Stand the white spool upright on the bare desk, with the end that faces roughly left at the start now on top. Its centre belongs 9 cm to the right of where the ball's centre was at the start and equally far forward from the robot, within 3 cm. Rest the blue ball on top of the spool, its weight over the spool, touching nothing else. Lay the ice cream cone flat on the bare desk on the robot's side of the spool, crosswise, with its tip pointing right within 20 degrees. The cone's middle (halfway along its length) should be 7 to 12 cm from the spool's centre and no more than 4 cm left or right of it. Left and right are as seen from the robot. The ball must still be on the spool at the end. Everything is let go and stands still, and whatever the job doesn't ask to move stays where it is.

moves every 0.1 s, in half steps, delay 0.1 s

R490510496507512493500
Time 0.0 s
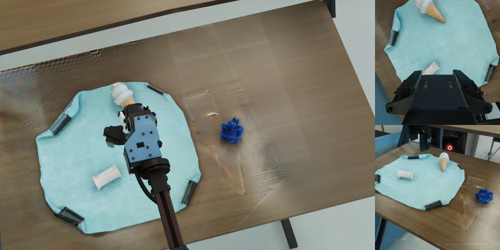C567 R472719327479597515405476519048

R473518488514522486500
R464524482515524481500
R453520477515520481500
R453526477515520481500
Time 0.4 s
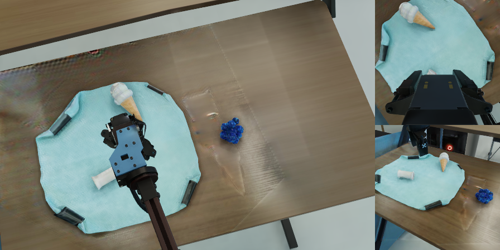C567 R471725327498596527409487540048

R453532480512518481500
R456532477511518480500
R458530477509520479500
R456530477509520479500
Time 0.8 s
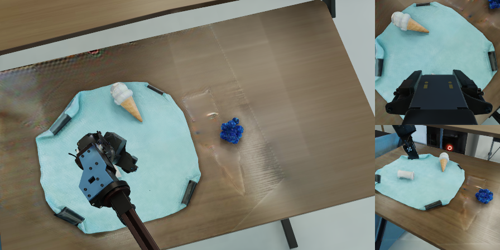C567 R466729325516591537418492557048

R453526480511522480500
R456528480511522480500
R457530478512522478500
R470520482505510486500
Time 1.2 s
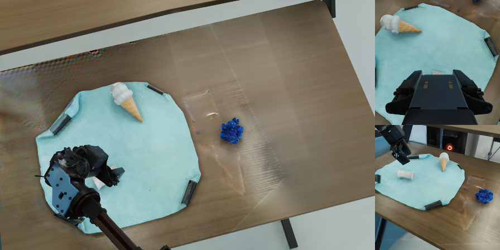C567 R460735322538584539432497573048

R470518482503506489500
R477514486507516487500
R474516484507514487500
R480514486501506490500
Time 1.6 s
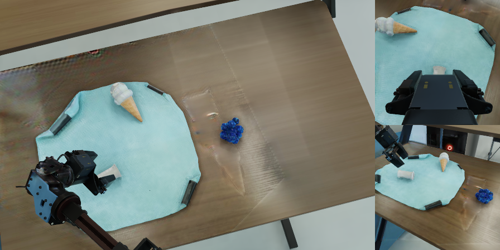C567 R457737321547579538439498579048

R481510488501504493500
R484508490504508493500
R483510489504508490500
R481510488504508490500
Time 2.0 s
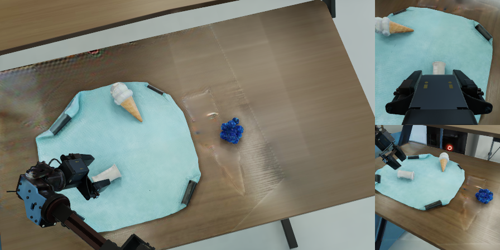C567 R456739320554576537444498583048

R481510488503508491500
R483508489501504493500
R488504492
R493500493
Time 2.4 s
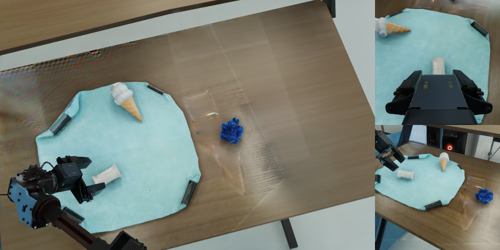C567 R454741320558573536448499586048

R494498492
R494498492
R494498494
R494498494
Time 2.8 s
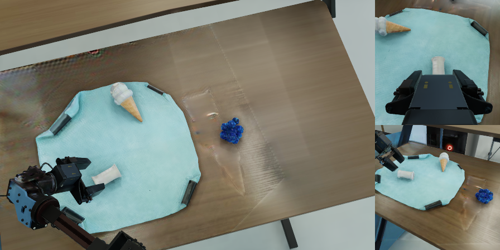C567 R454741319558573536448499585048

R497498497
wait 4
R514516505
R524528512499502501500
R527530515
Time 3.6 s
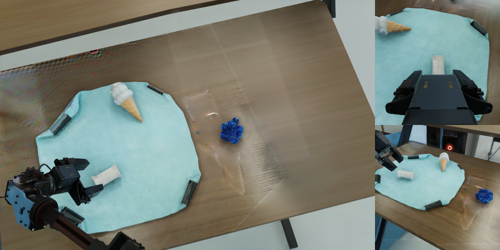C567 R453742319558573537447499585048

R524526515
R522518512
R516516512
R514516511
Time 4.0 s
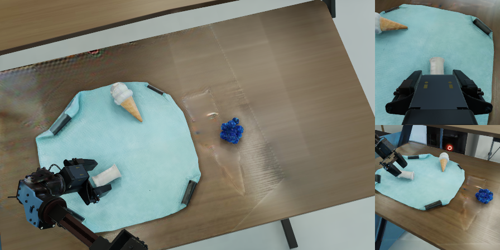C567 R457746321558573536447499585048

R513516510
R513516510
R513516510499502499500
R514516511
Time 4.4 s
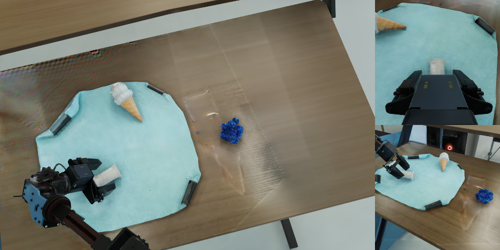C567 R458748321558573536448500585048

R512512508
R509508505501500501492
R504506504501500501492
R504504504500500503484
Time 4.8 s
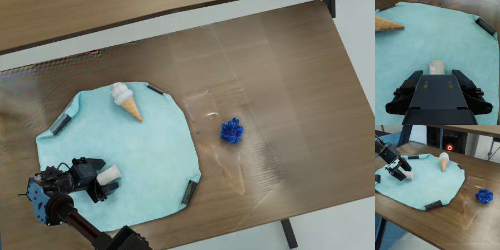C567 R460749322559573535448500585041

R504502504500500503484
R504502504501500501484
R503502503500500500484
R501502501500500500484
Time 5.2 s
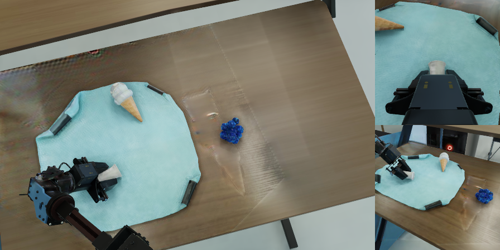C567 R460749322559573536448500585027

R501500501500500500492
R501500501500500500492
R501500501500500500492
hold
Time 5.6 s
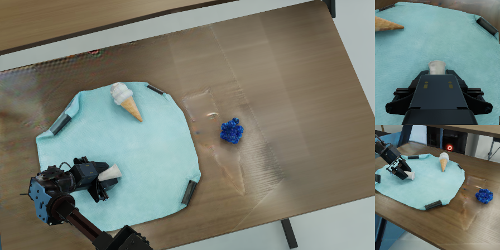C567 R460749323559573536448500585027

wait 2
R504464501499506513490
R509428503499512524490
R524416512501516534490
R536418518502516538490
R556442520501518537490
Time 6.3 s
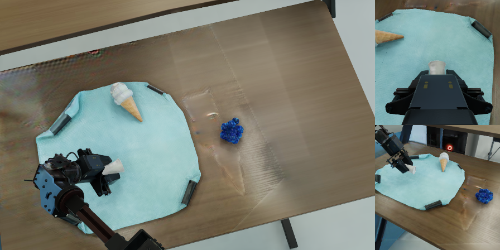C567 R464739323548583529456493590027

R567460522499520535490
R553476514499514521490
R557486516499514521490
R561494520499514530490
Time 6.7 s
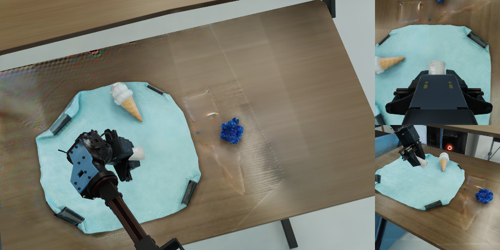C567 R473734327533591526466486593027

R551492516500514520490
R558492520499516521490
R560496521499516530490
R551496516500514520490
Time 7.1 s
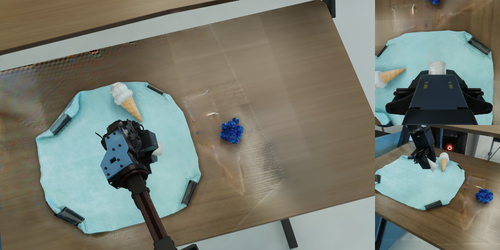C567 R483734331518596523478482596027

R558496520500516520490
R560498527499514530490
R551498521499514521490
R561498520498518520490
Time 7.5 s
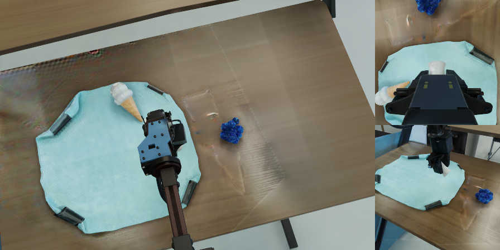C567 R495734334505598520491481598027

R563496521496516530490
R553498517498512520490
R561500517498516520490
R561500520496514530490
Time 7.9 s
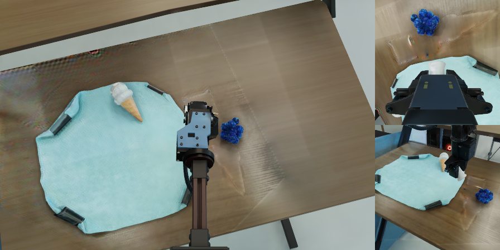C567 R503734337492598521500479598027

R548500516498512523490
R561502517496516521490
R561500520496514530490
R550500517498510523490
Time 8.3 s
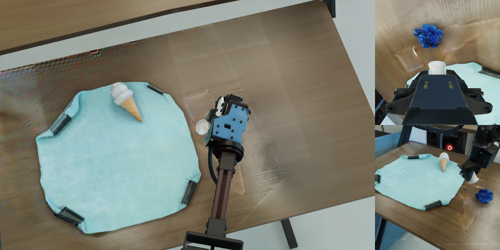C567 R513733341477595521513481597027

R558504514496512521490
R561500520498512528490
R548502516498510523490
R557506516496512521490
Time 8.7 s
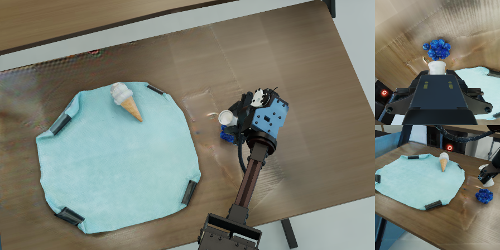C567 R524734344465591523524485596027

R561502520496512530490
R547502517498510523490
R556514514498512523490
R560514518498514531490
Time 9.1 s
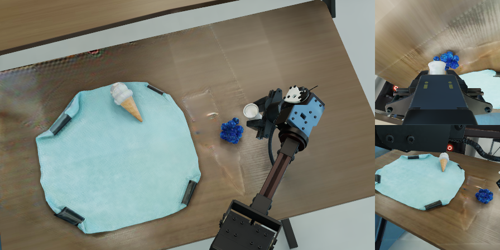C567 R534734349451583526534490594027

R547514514496512524490
R543532507495512523490
R531538511498510526490
R526538511499508524490
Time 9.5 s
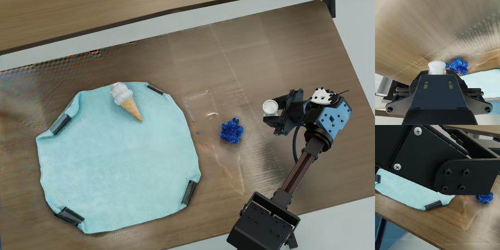C567 R541738351443576530541495591027

R517540502496508518490
R507532498498506514490
R497526500499504513490
R496520502500502508490
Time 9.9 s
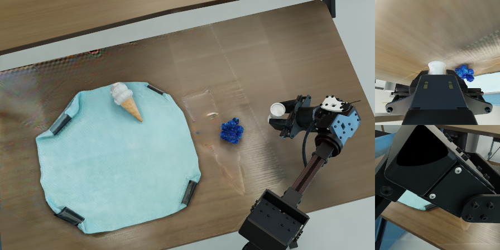C567 R543744351437571532546501589027

R499520501502502507490
R500516503502502507490
R500512503
R499512501
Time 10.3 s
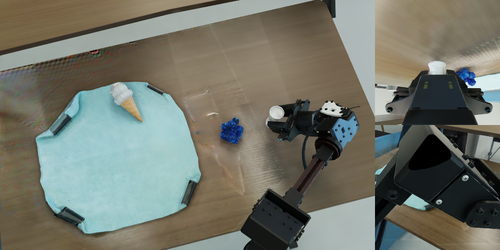C567 R543747352436569532548503588027

R499514501
R497510503
R499506501
R497502503
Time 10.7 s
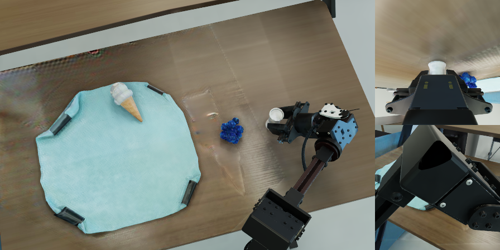C567 R543749351436569533548503588027

hold
hold
hold
R499500501501500501522
R500500500501500501522
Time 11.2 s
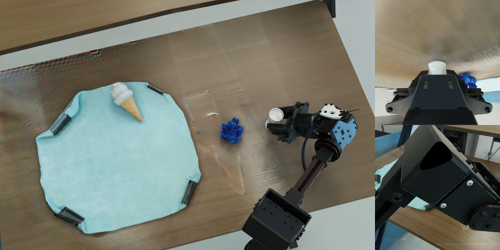C567 R543749352435569533548503588032

R499498501501500501515
hold
hold
hold
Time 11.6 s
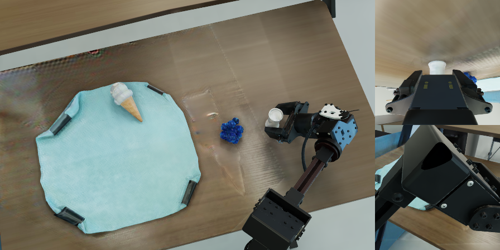C567 R543749352435568533548503588047

hold
R518462490499500499500
R536426479498498496500
R531438482504484487500
R517468488507474479500
R498476490507468476500
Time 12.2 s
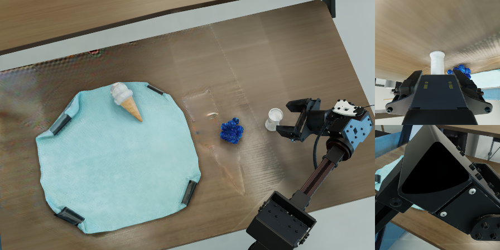C567 R549741349437571530542499591047

R490470490508466474500
R479474493509466473500
R469484498509466473500
R463486498509466473500
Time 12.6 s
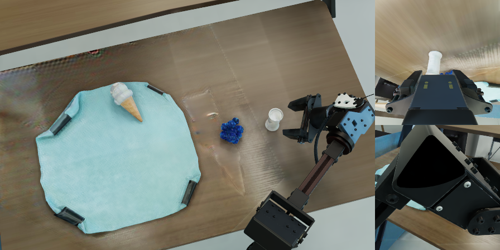C567 R548737347445580522519487597047

R462488497508466474500
R463488498508466474500
R465490499509466473500
R465492499509466473500
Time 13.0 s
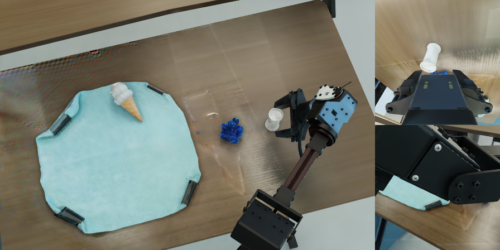C567 R543737347455588515494480598047

R463492498509468473500
R463490498509468473500
R465488497509466473500
R465490497509466473500
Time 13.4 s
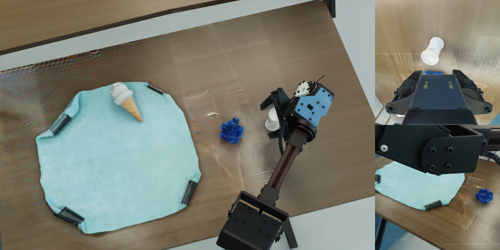C567 R538737346468594512470478593047

R463492498508466474500
R463494498509466476500
R465494499511466474500
R465492497509466473500
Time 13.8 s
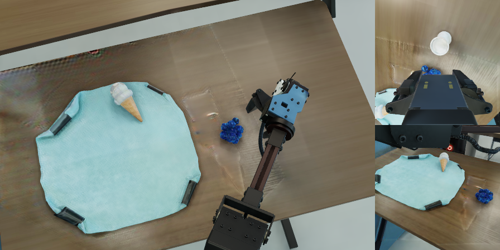C567 R532737346484598512444481581047

R465494497509466473500
R465496497511466474500
R465496497511466474500
R474494498505478483500
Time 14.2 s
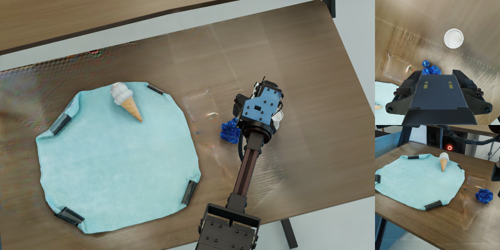C567 R528738346496599515428487568047

R474494498505480486500
R479498499505478483500
R477498498505478483500
R482496499504484490500
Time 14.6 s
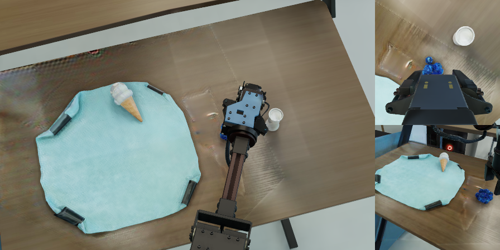C567 R524738346504598518418492557047

R484496499504486490500
R486498498505484486500
R483500498505480486500
R482498499504480487500
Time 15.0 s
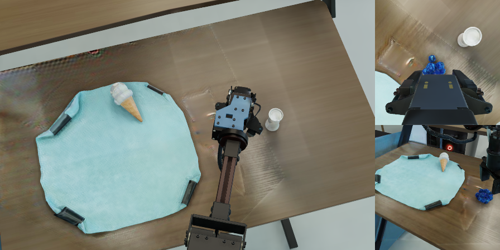C567 R522739346508597521413497550047

R487496499503488491500
R490494499501496496500
R496496499
R497496500
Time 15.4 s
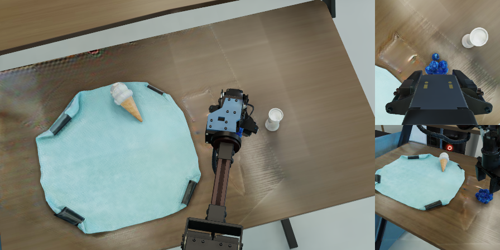C567 R521739346510597522411499546047

R497494500
R497494500
R497496500
hold
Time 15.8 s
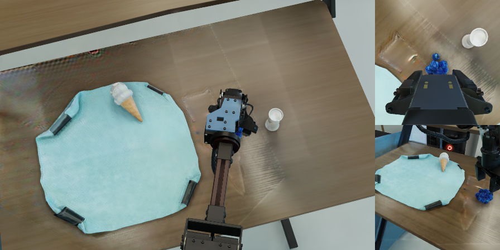C567 R521738346511597522411499545047

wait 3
R500524503
R503542506
R503546503
R503542503496502502500
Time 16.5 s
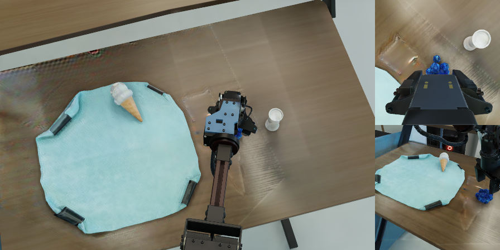C567 R521742347511596525411499545047

R501532501
R501526501
R501526501
R501524499
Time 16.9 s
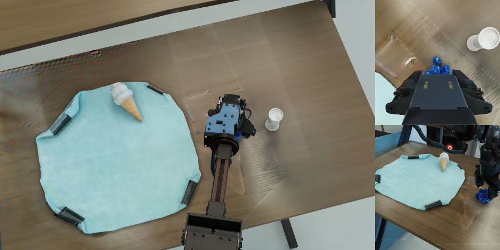C567 R521746347511596524410499544047

R501524499
R501520501
R501522501
R501520501
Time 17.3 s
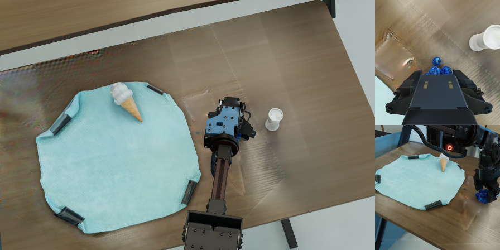C567 R521749348511596524410499544047

R501514499497502500492
R501510499497502500492
R500506500500502500484
R499506499499502501484
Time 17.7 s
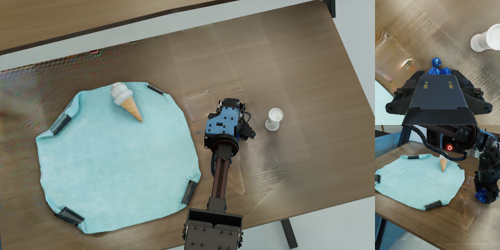C567 R521751348511596524410499544040

R501506499499502501484
R500504497499500501492
R500504497499500501492
R500504500499502501492
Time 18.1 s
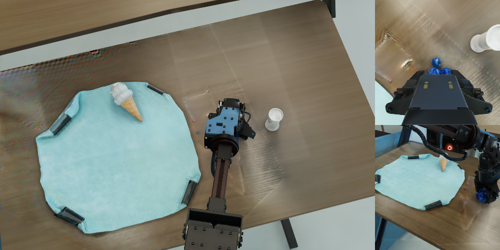C567 R521751348511596524410499544040

R501504499
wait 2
R509466503501500499490
R516428504503500500490
R524404507
R527394512507500501490
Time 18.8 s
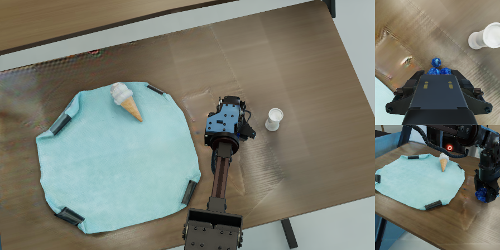C567 R522745347511597520410500544040

R551418516506502500490
R571450518
R560474513501502501490
R557494507
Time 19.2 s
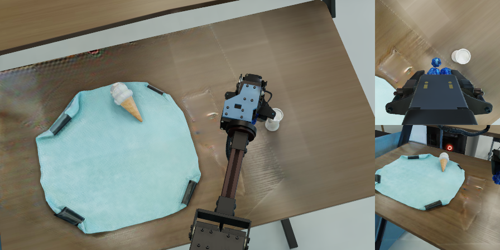C567 R531732351511597524411499545040

R554498510
R551498510
R534496505
R526504502
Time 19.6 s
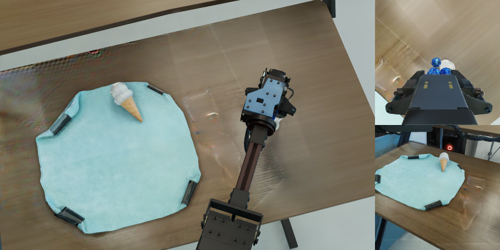C567 R539733352511597523411499546040

R520506505
R520508505503500500490
R520506505
R514500505
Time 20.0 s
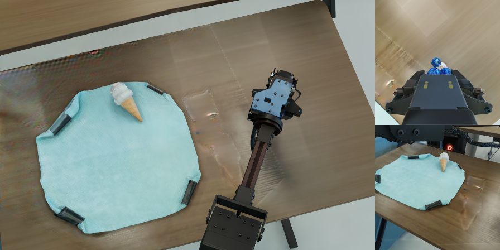C567 R542736353510597522411499546040

R509502503
R506504500
R504506498
R503504497501500499490
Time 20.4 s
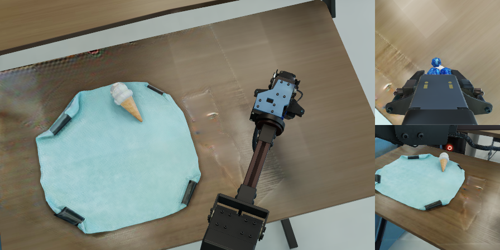C567 R543737354511597523411499546040

hold
R504496498
R503496500
R503496500
R504496498
R503496500
R504496498
R504498498
hold
R503496500
hold
R500498500500500500514
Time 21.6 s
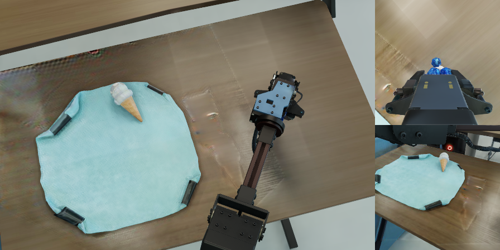C567 R543737353511597523411499546040

R500498500500500500509
R500498500500500500507
hold
hold
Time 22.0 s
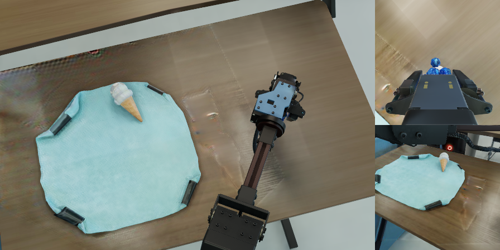C567 R543737353511597523411499546047

hold
R497456494501498501500
R494414489503498500500
R463412492503484500500
R434416500506468500500
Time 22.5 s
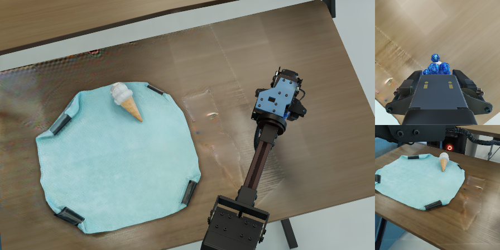C567 R542728351510597522410500543047

R415454505501464501500
R407480511499466501500
R417494509496470502500
R418498510496470502500
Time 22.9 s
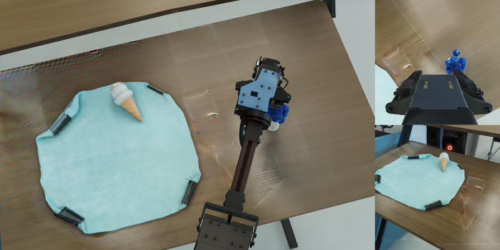C567 R529723353505597523403500523047

R417498515499470501500
R424498513499472501500
R420500512499470501500
R415498510499468501500
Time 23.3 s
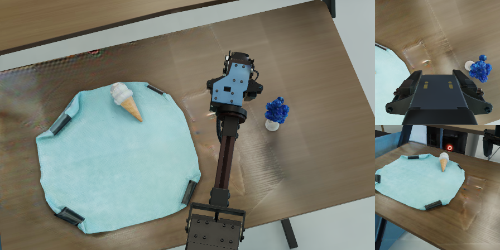C567 R516722355502597524400500506047

R421498508499472501500
R418502508496472502500
R414506509496468502500
R420506509496472502500
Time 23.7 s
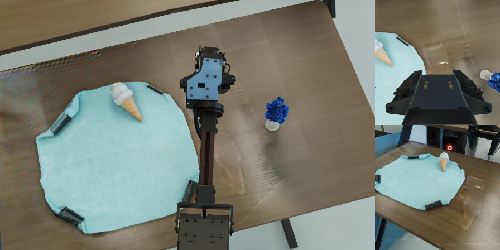C567 R501721357497597523401500485047

R420512506496472502500
R417518506497468500500
R424520505497472500500
R424524507499472501500
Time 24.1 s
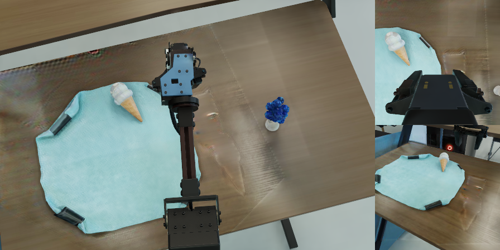C567 R490724359494598521405500470047

R422530509499470501500
R430532510499472501500
R435538507499474501500
R444540504499476501500
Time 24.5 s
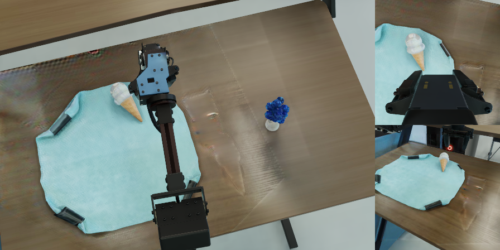C567 R478730360490598518412500452047

R451536503499480501500
R458532501499484501500
R472520501499490501500
R476516502499490501500
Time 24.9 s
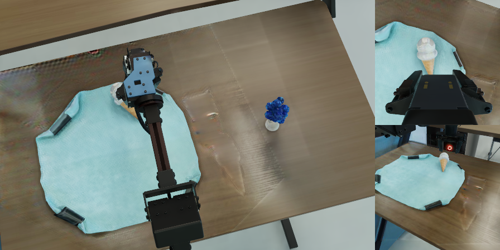C567 R473734361488598517416499445047

R476516502500490500500
R477516501500490500500
R477514501500492503500
R480516500500492503500
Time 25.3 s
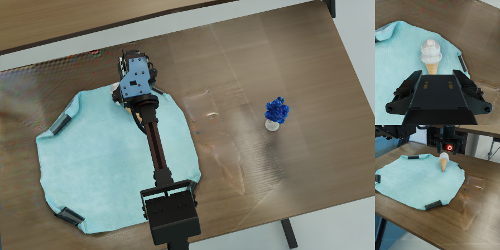C567 R470737361488598516419499441047

R480514500501492501500
R480514500500492500500
R482510499
R484508499
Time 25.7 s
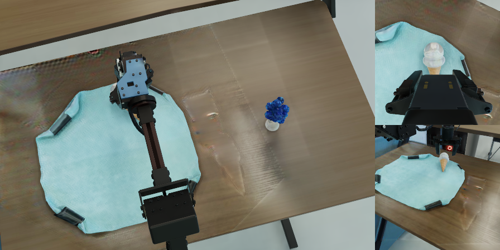C567 R469739361487598515422499438047

R490504499
R490502499
R490500499
R490502499
R493502499
R496500502
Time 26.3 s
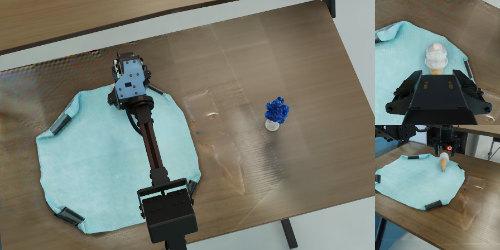C567 R468739361487598515422499437047

hold
hold
hold
hold
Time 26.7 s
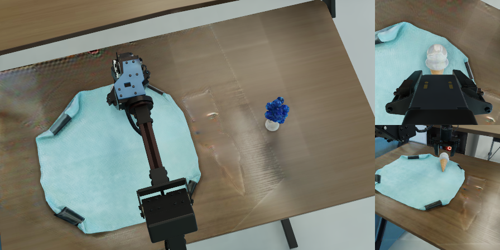C567 R467739361487598515422499437047

R499522499
R499540499
R500544497
R498534496497500500500
R500524497
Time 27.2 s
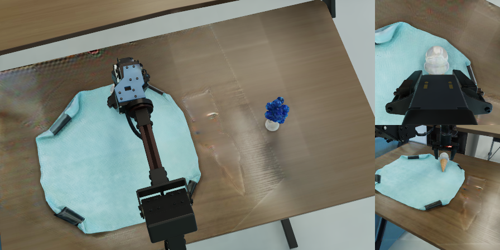C567 R467746362486598516422499437047

R499520499
R500522500
R500522500
R500520500
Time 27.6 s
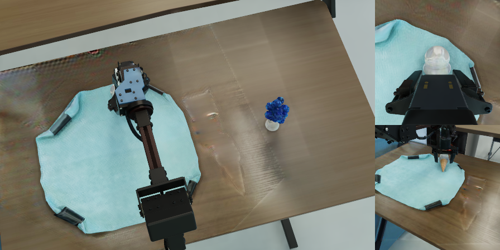C567 R467748362486598516422499437047

R500518500
R499518499
R501518499
R501512499497500500492
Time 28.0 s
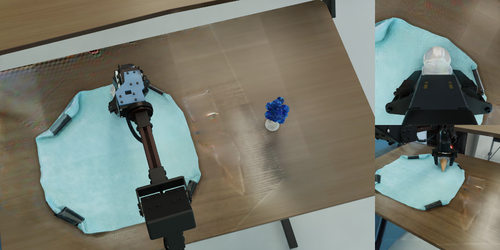C567 R466751362486598516422499437047

R501504499499500499492
R501502499499500499484
R501502499499500499484
R504502498499500499484
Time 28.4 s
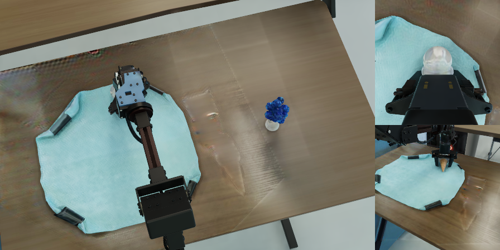C567 R466752362486598516422499437040

R501502499499500499492
R500500500500500500492
R501502499500500500492
hold
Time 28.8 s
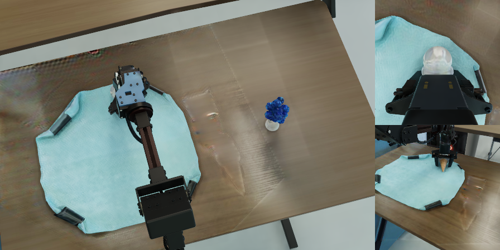C567 R466752362486598516422499437040

hold
hold
R500500500500500500514
R500498500500500500505
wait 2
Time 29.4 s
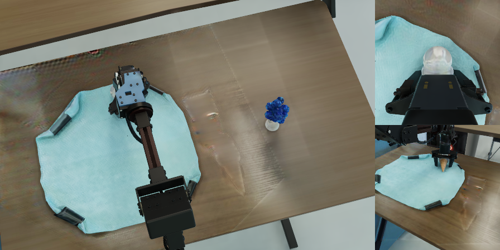C567 R466752362486598516422499437045

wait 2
R511488497501502501500
R521478495504504501500
R518484498503504500492
R507486504504502501492
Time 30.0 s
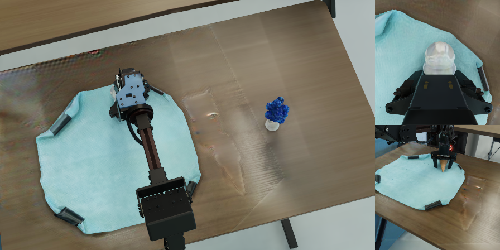C567 R467752360486598514423498437042

R504492504503502500484
R504494504503500500484
R506496506501502501484
R506496506501502501484
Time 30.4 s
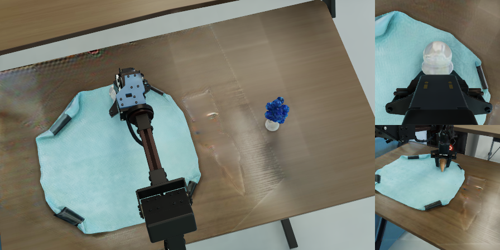C567 R467752360486598515423498437029

R503496503501500501492
R503498500500500500492
R501498501500500500492
hold
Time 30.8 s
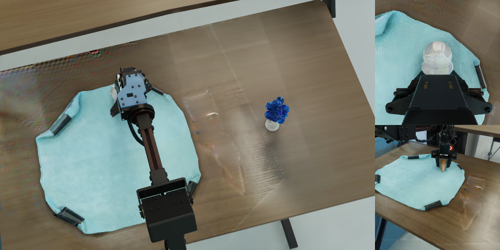C567 R468751360486598514423498436029

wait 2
R506464497500492500490
R513428493500482500490
R538414484501474501490
R559416476501470501490
R576444473500476500490
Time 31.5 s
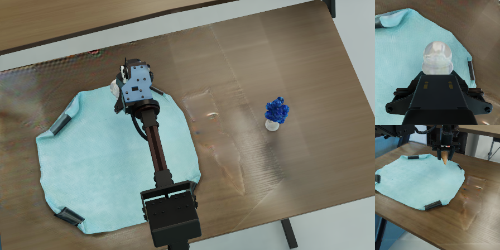C567 R473738358483598512436499423029

R580470477503480500490
R573484478503482500490
R572490477501484501490
R574492474501482501490
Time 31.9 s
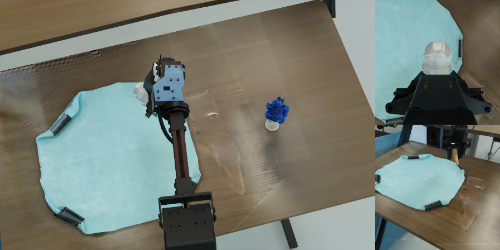C567 R488734352481598509452499413029

R573496473501482499490
R574496471499484499490
R573496470497482500490
R571496469499482501490
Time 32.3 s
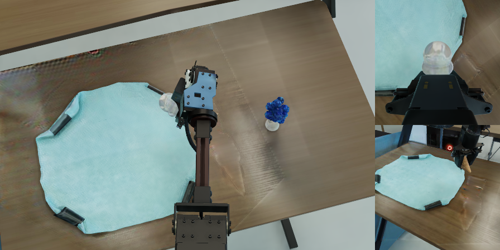C567 R500734348481598507464500407029

R576498467497482500490
R576496470499482501490
R574498471499484501490
R573504470497484500490
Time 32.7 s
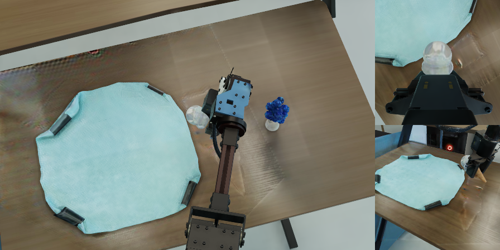C567 R514734342480598504479500402029

R573510470494482500490
R574512471494482500490
R549510480494492500490
R551500482497490500490
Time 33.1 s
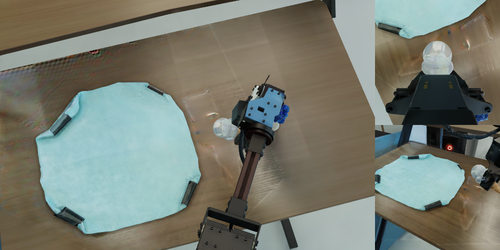C567 R526734338479598501490499401029

R562498479499480499490
R573498476500482497490
R579508473499484499490
R577518471497480500490
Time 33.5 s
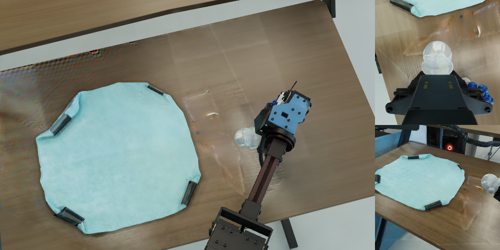C567 R537734333479598499507500400029

R573524470496482499490
R556542476496484499490
R539554482497486500490
R525556488497488500490
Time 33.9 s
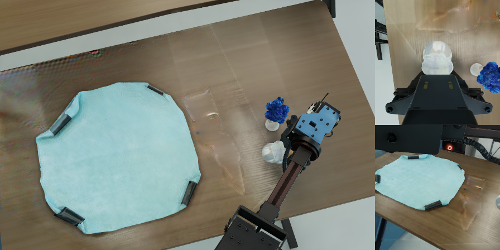C567 R548740329480598496521500402029

R518544490494492500490
R507538496497492500490
R500534500499490499490
R497530500497492500490
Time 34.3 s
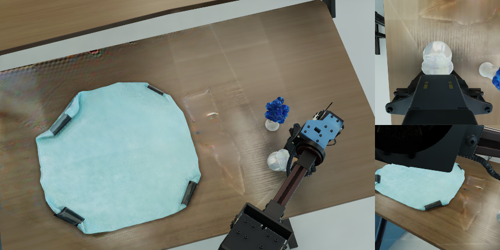C567 R550747328480598494526500404029

R496526502497492500490
R496524502499492499490
R496522502499494499490
R497516500
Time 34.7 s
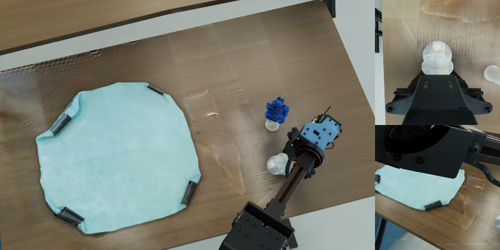C567 R550750328480598494528500404029

R499516501
R500518500
R500518500
R499512499
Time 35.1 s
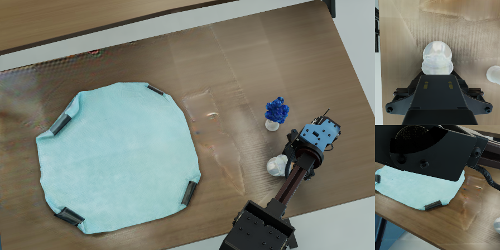C567 R550752328480598494528500404029

R500508500
R500506500
R499506501
R499506501
R499504499
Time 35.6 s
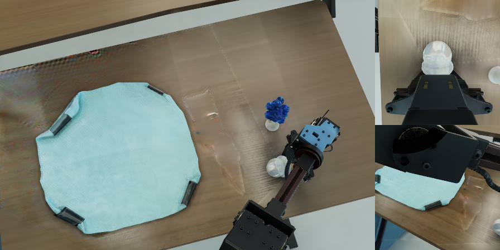C567 R550752328480598493529499404029

hold
hold
R499502501499498499520
R499500501500498500520
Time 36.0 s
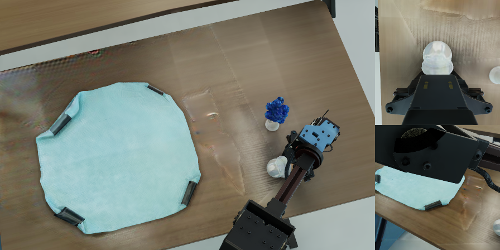C567 R550752328481598493529499404033

R499500501500500500515
hold
hold
hold
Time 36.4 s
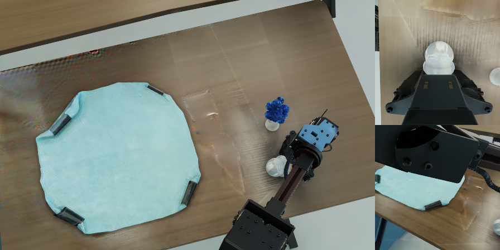C567 R550753328481598492530499405047

hold
R508462500501504499500
R518426498503506497500
R518400498
R520388500
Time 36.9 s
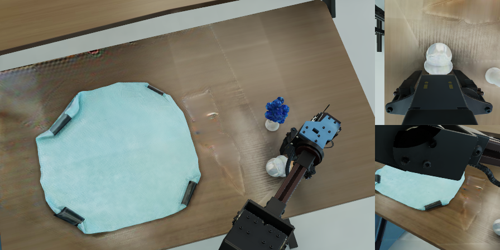C567 R550741329480598491532498405047

R514428500
R511472497
R507494493
R504496493
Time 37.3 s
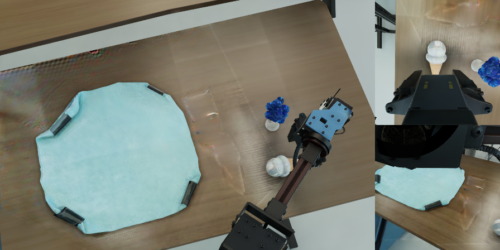C567 R551735329482598494532500405047

R504496493
R504498496
R503498497
hold
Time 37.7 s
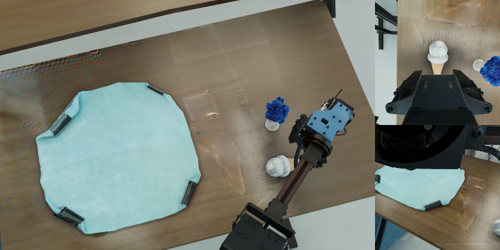C567 R552735329481598493531499405047

hold
hold
hold
hold
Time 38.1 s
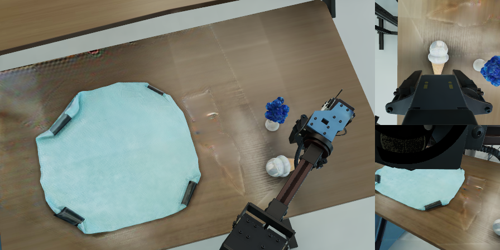C567 R552735329481598493531499405047

hold
hold
hold
hold
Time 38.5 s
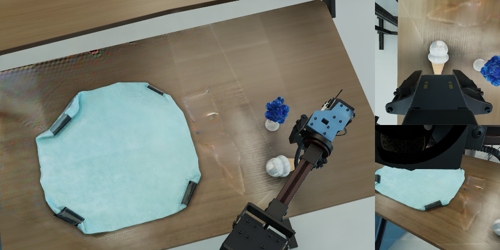C567 R552735329481598493530499405047

hold
hold
hold
hold
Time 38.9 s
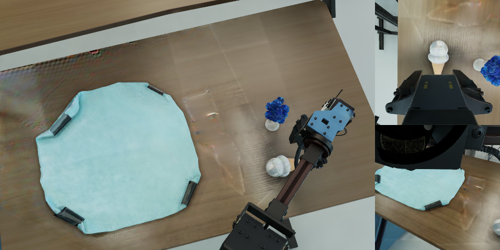C567 R552735329481598493530499405047

done
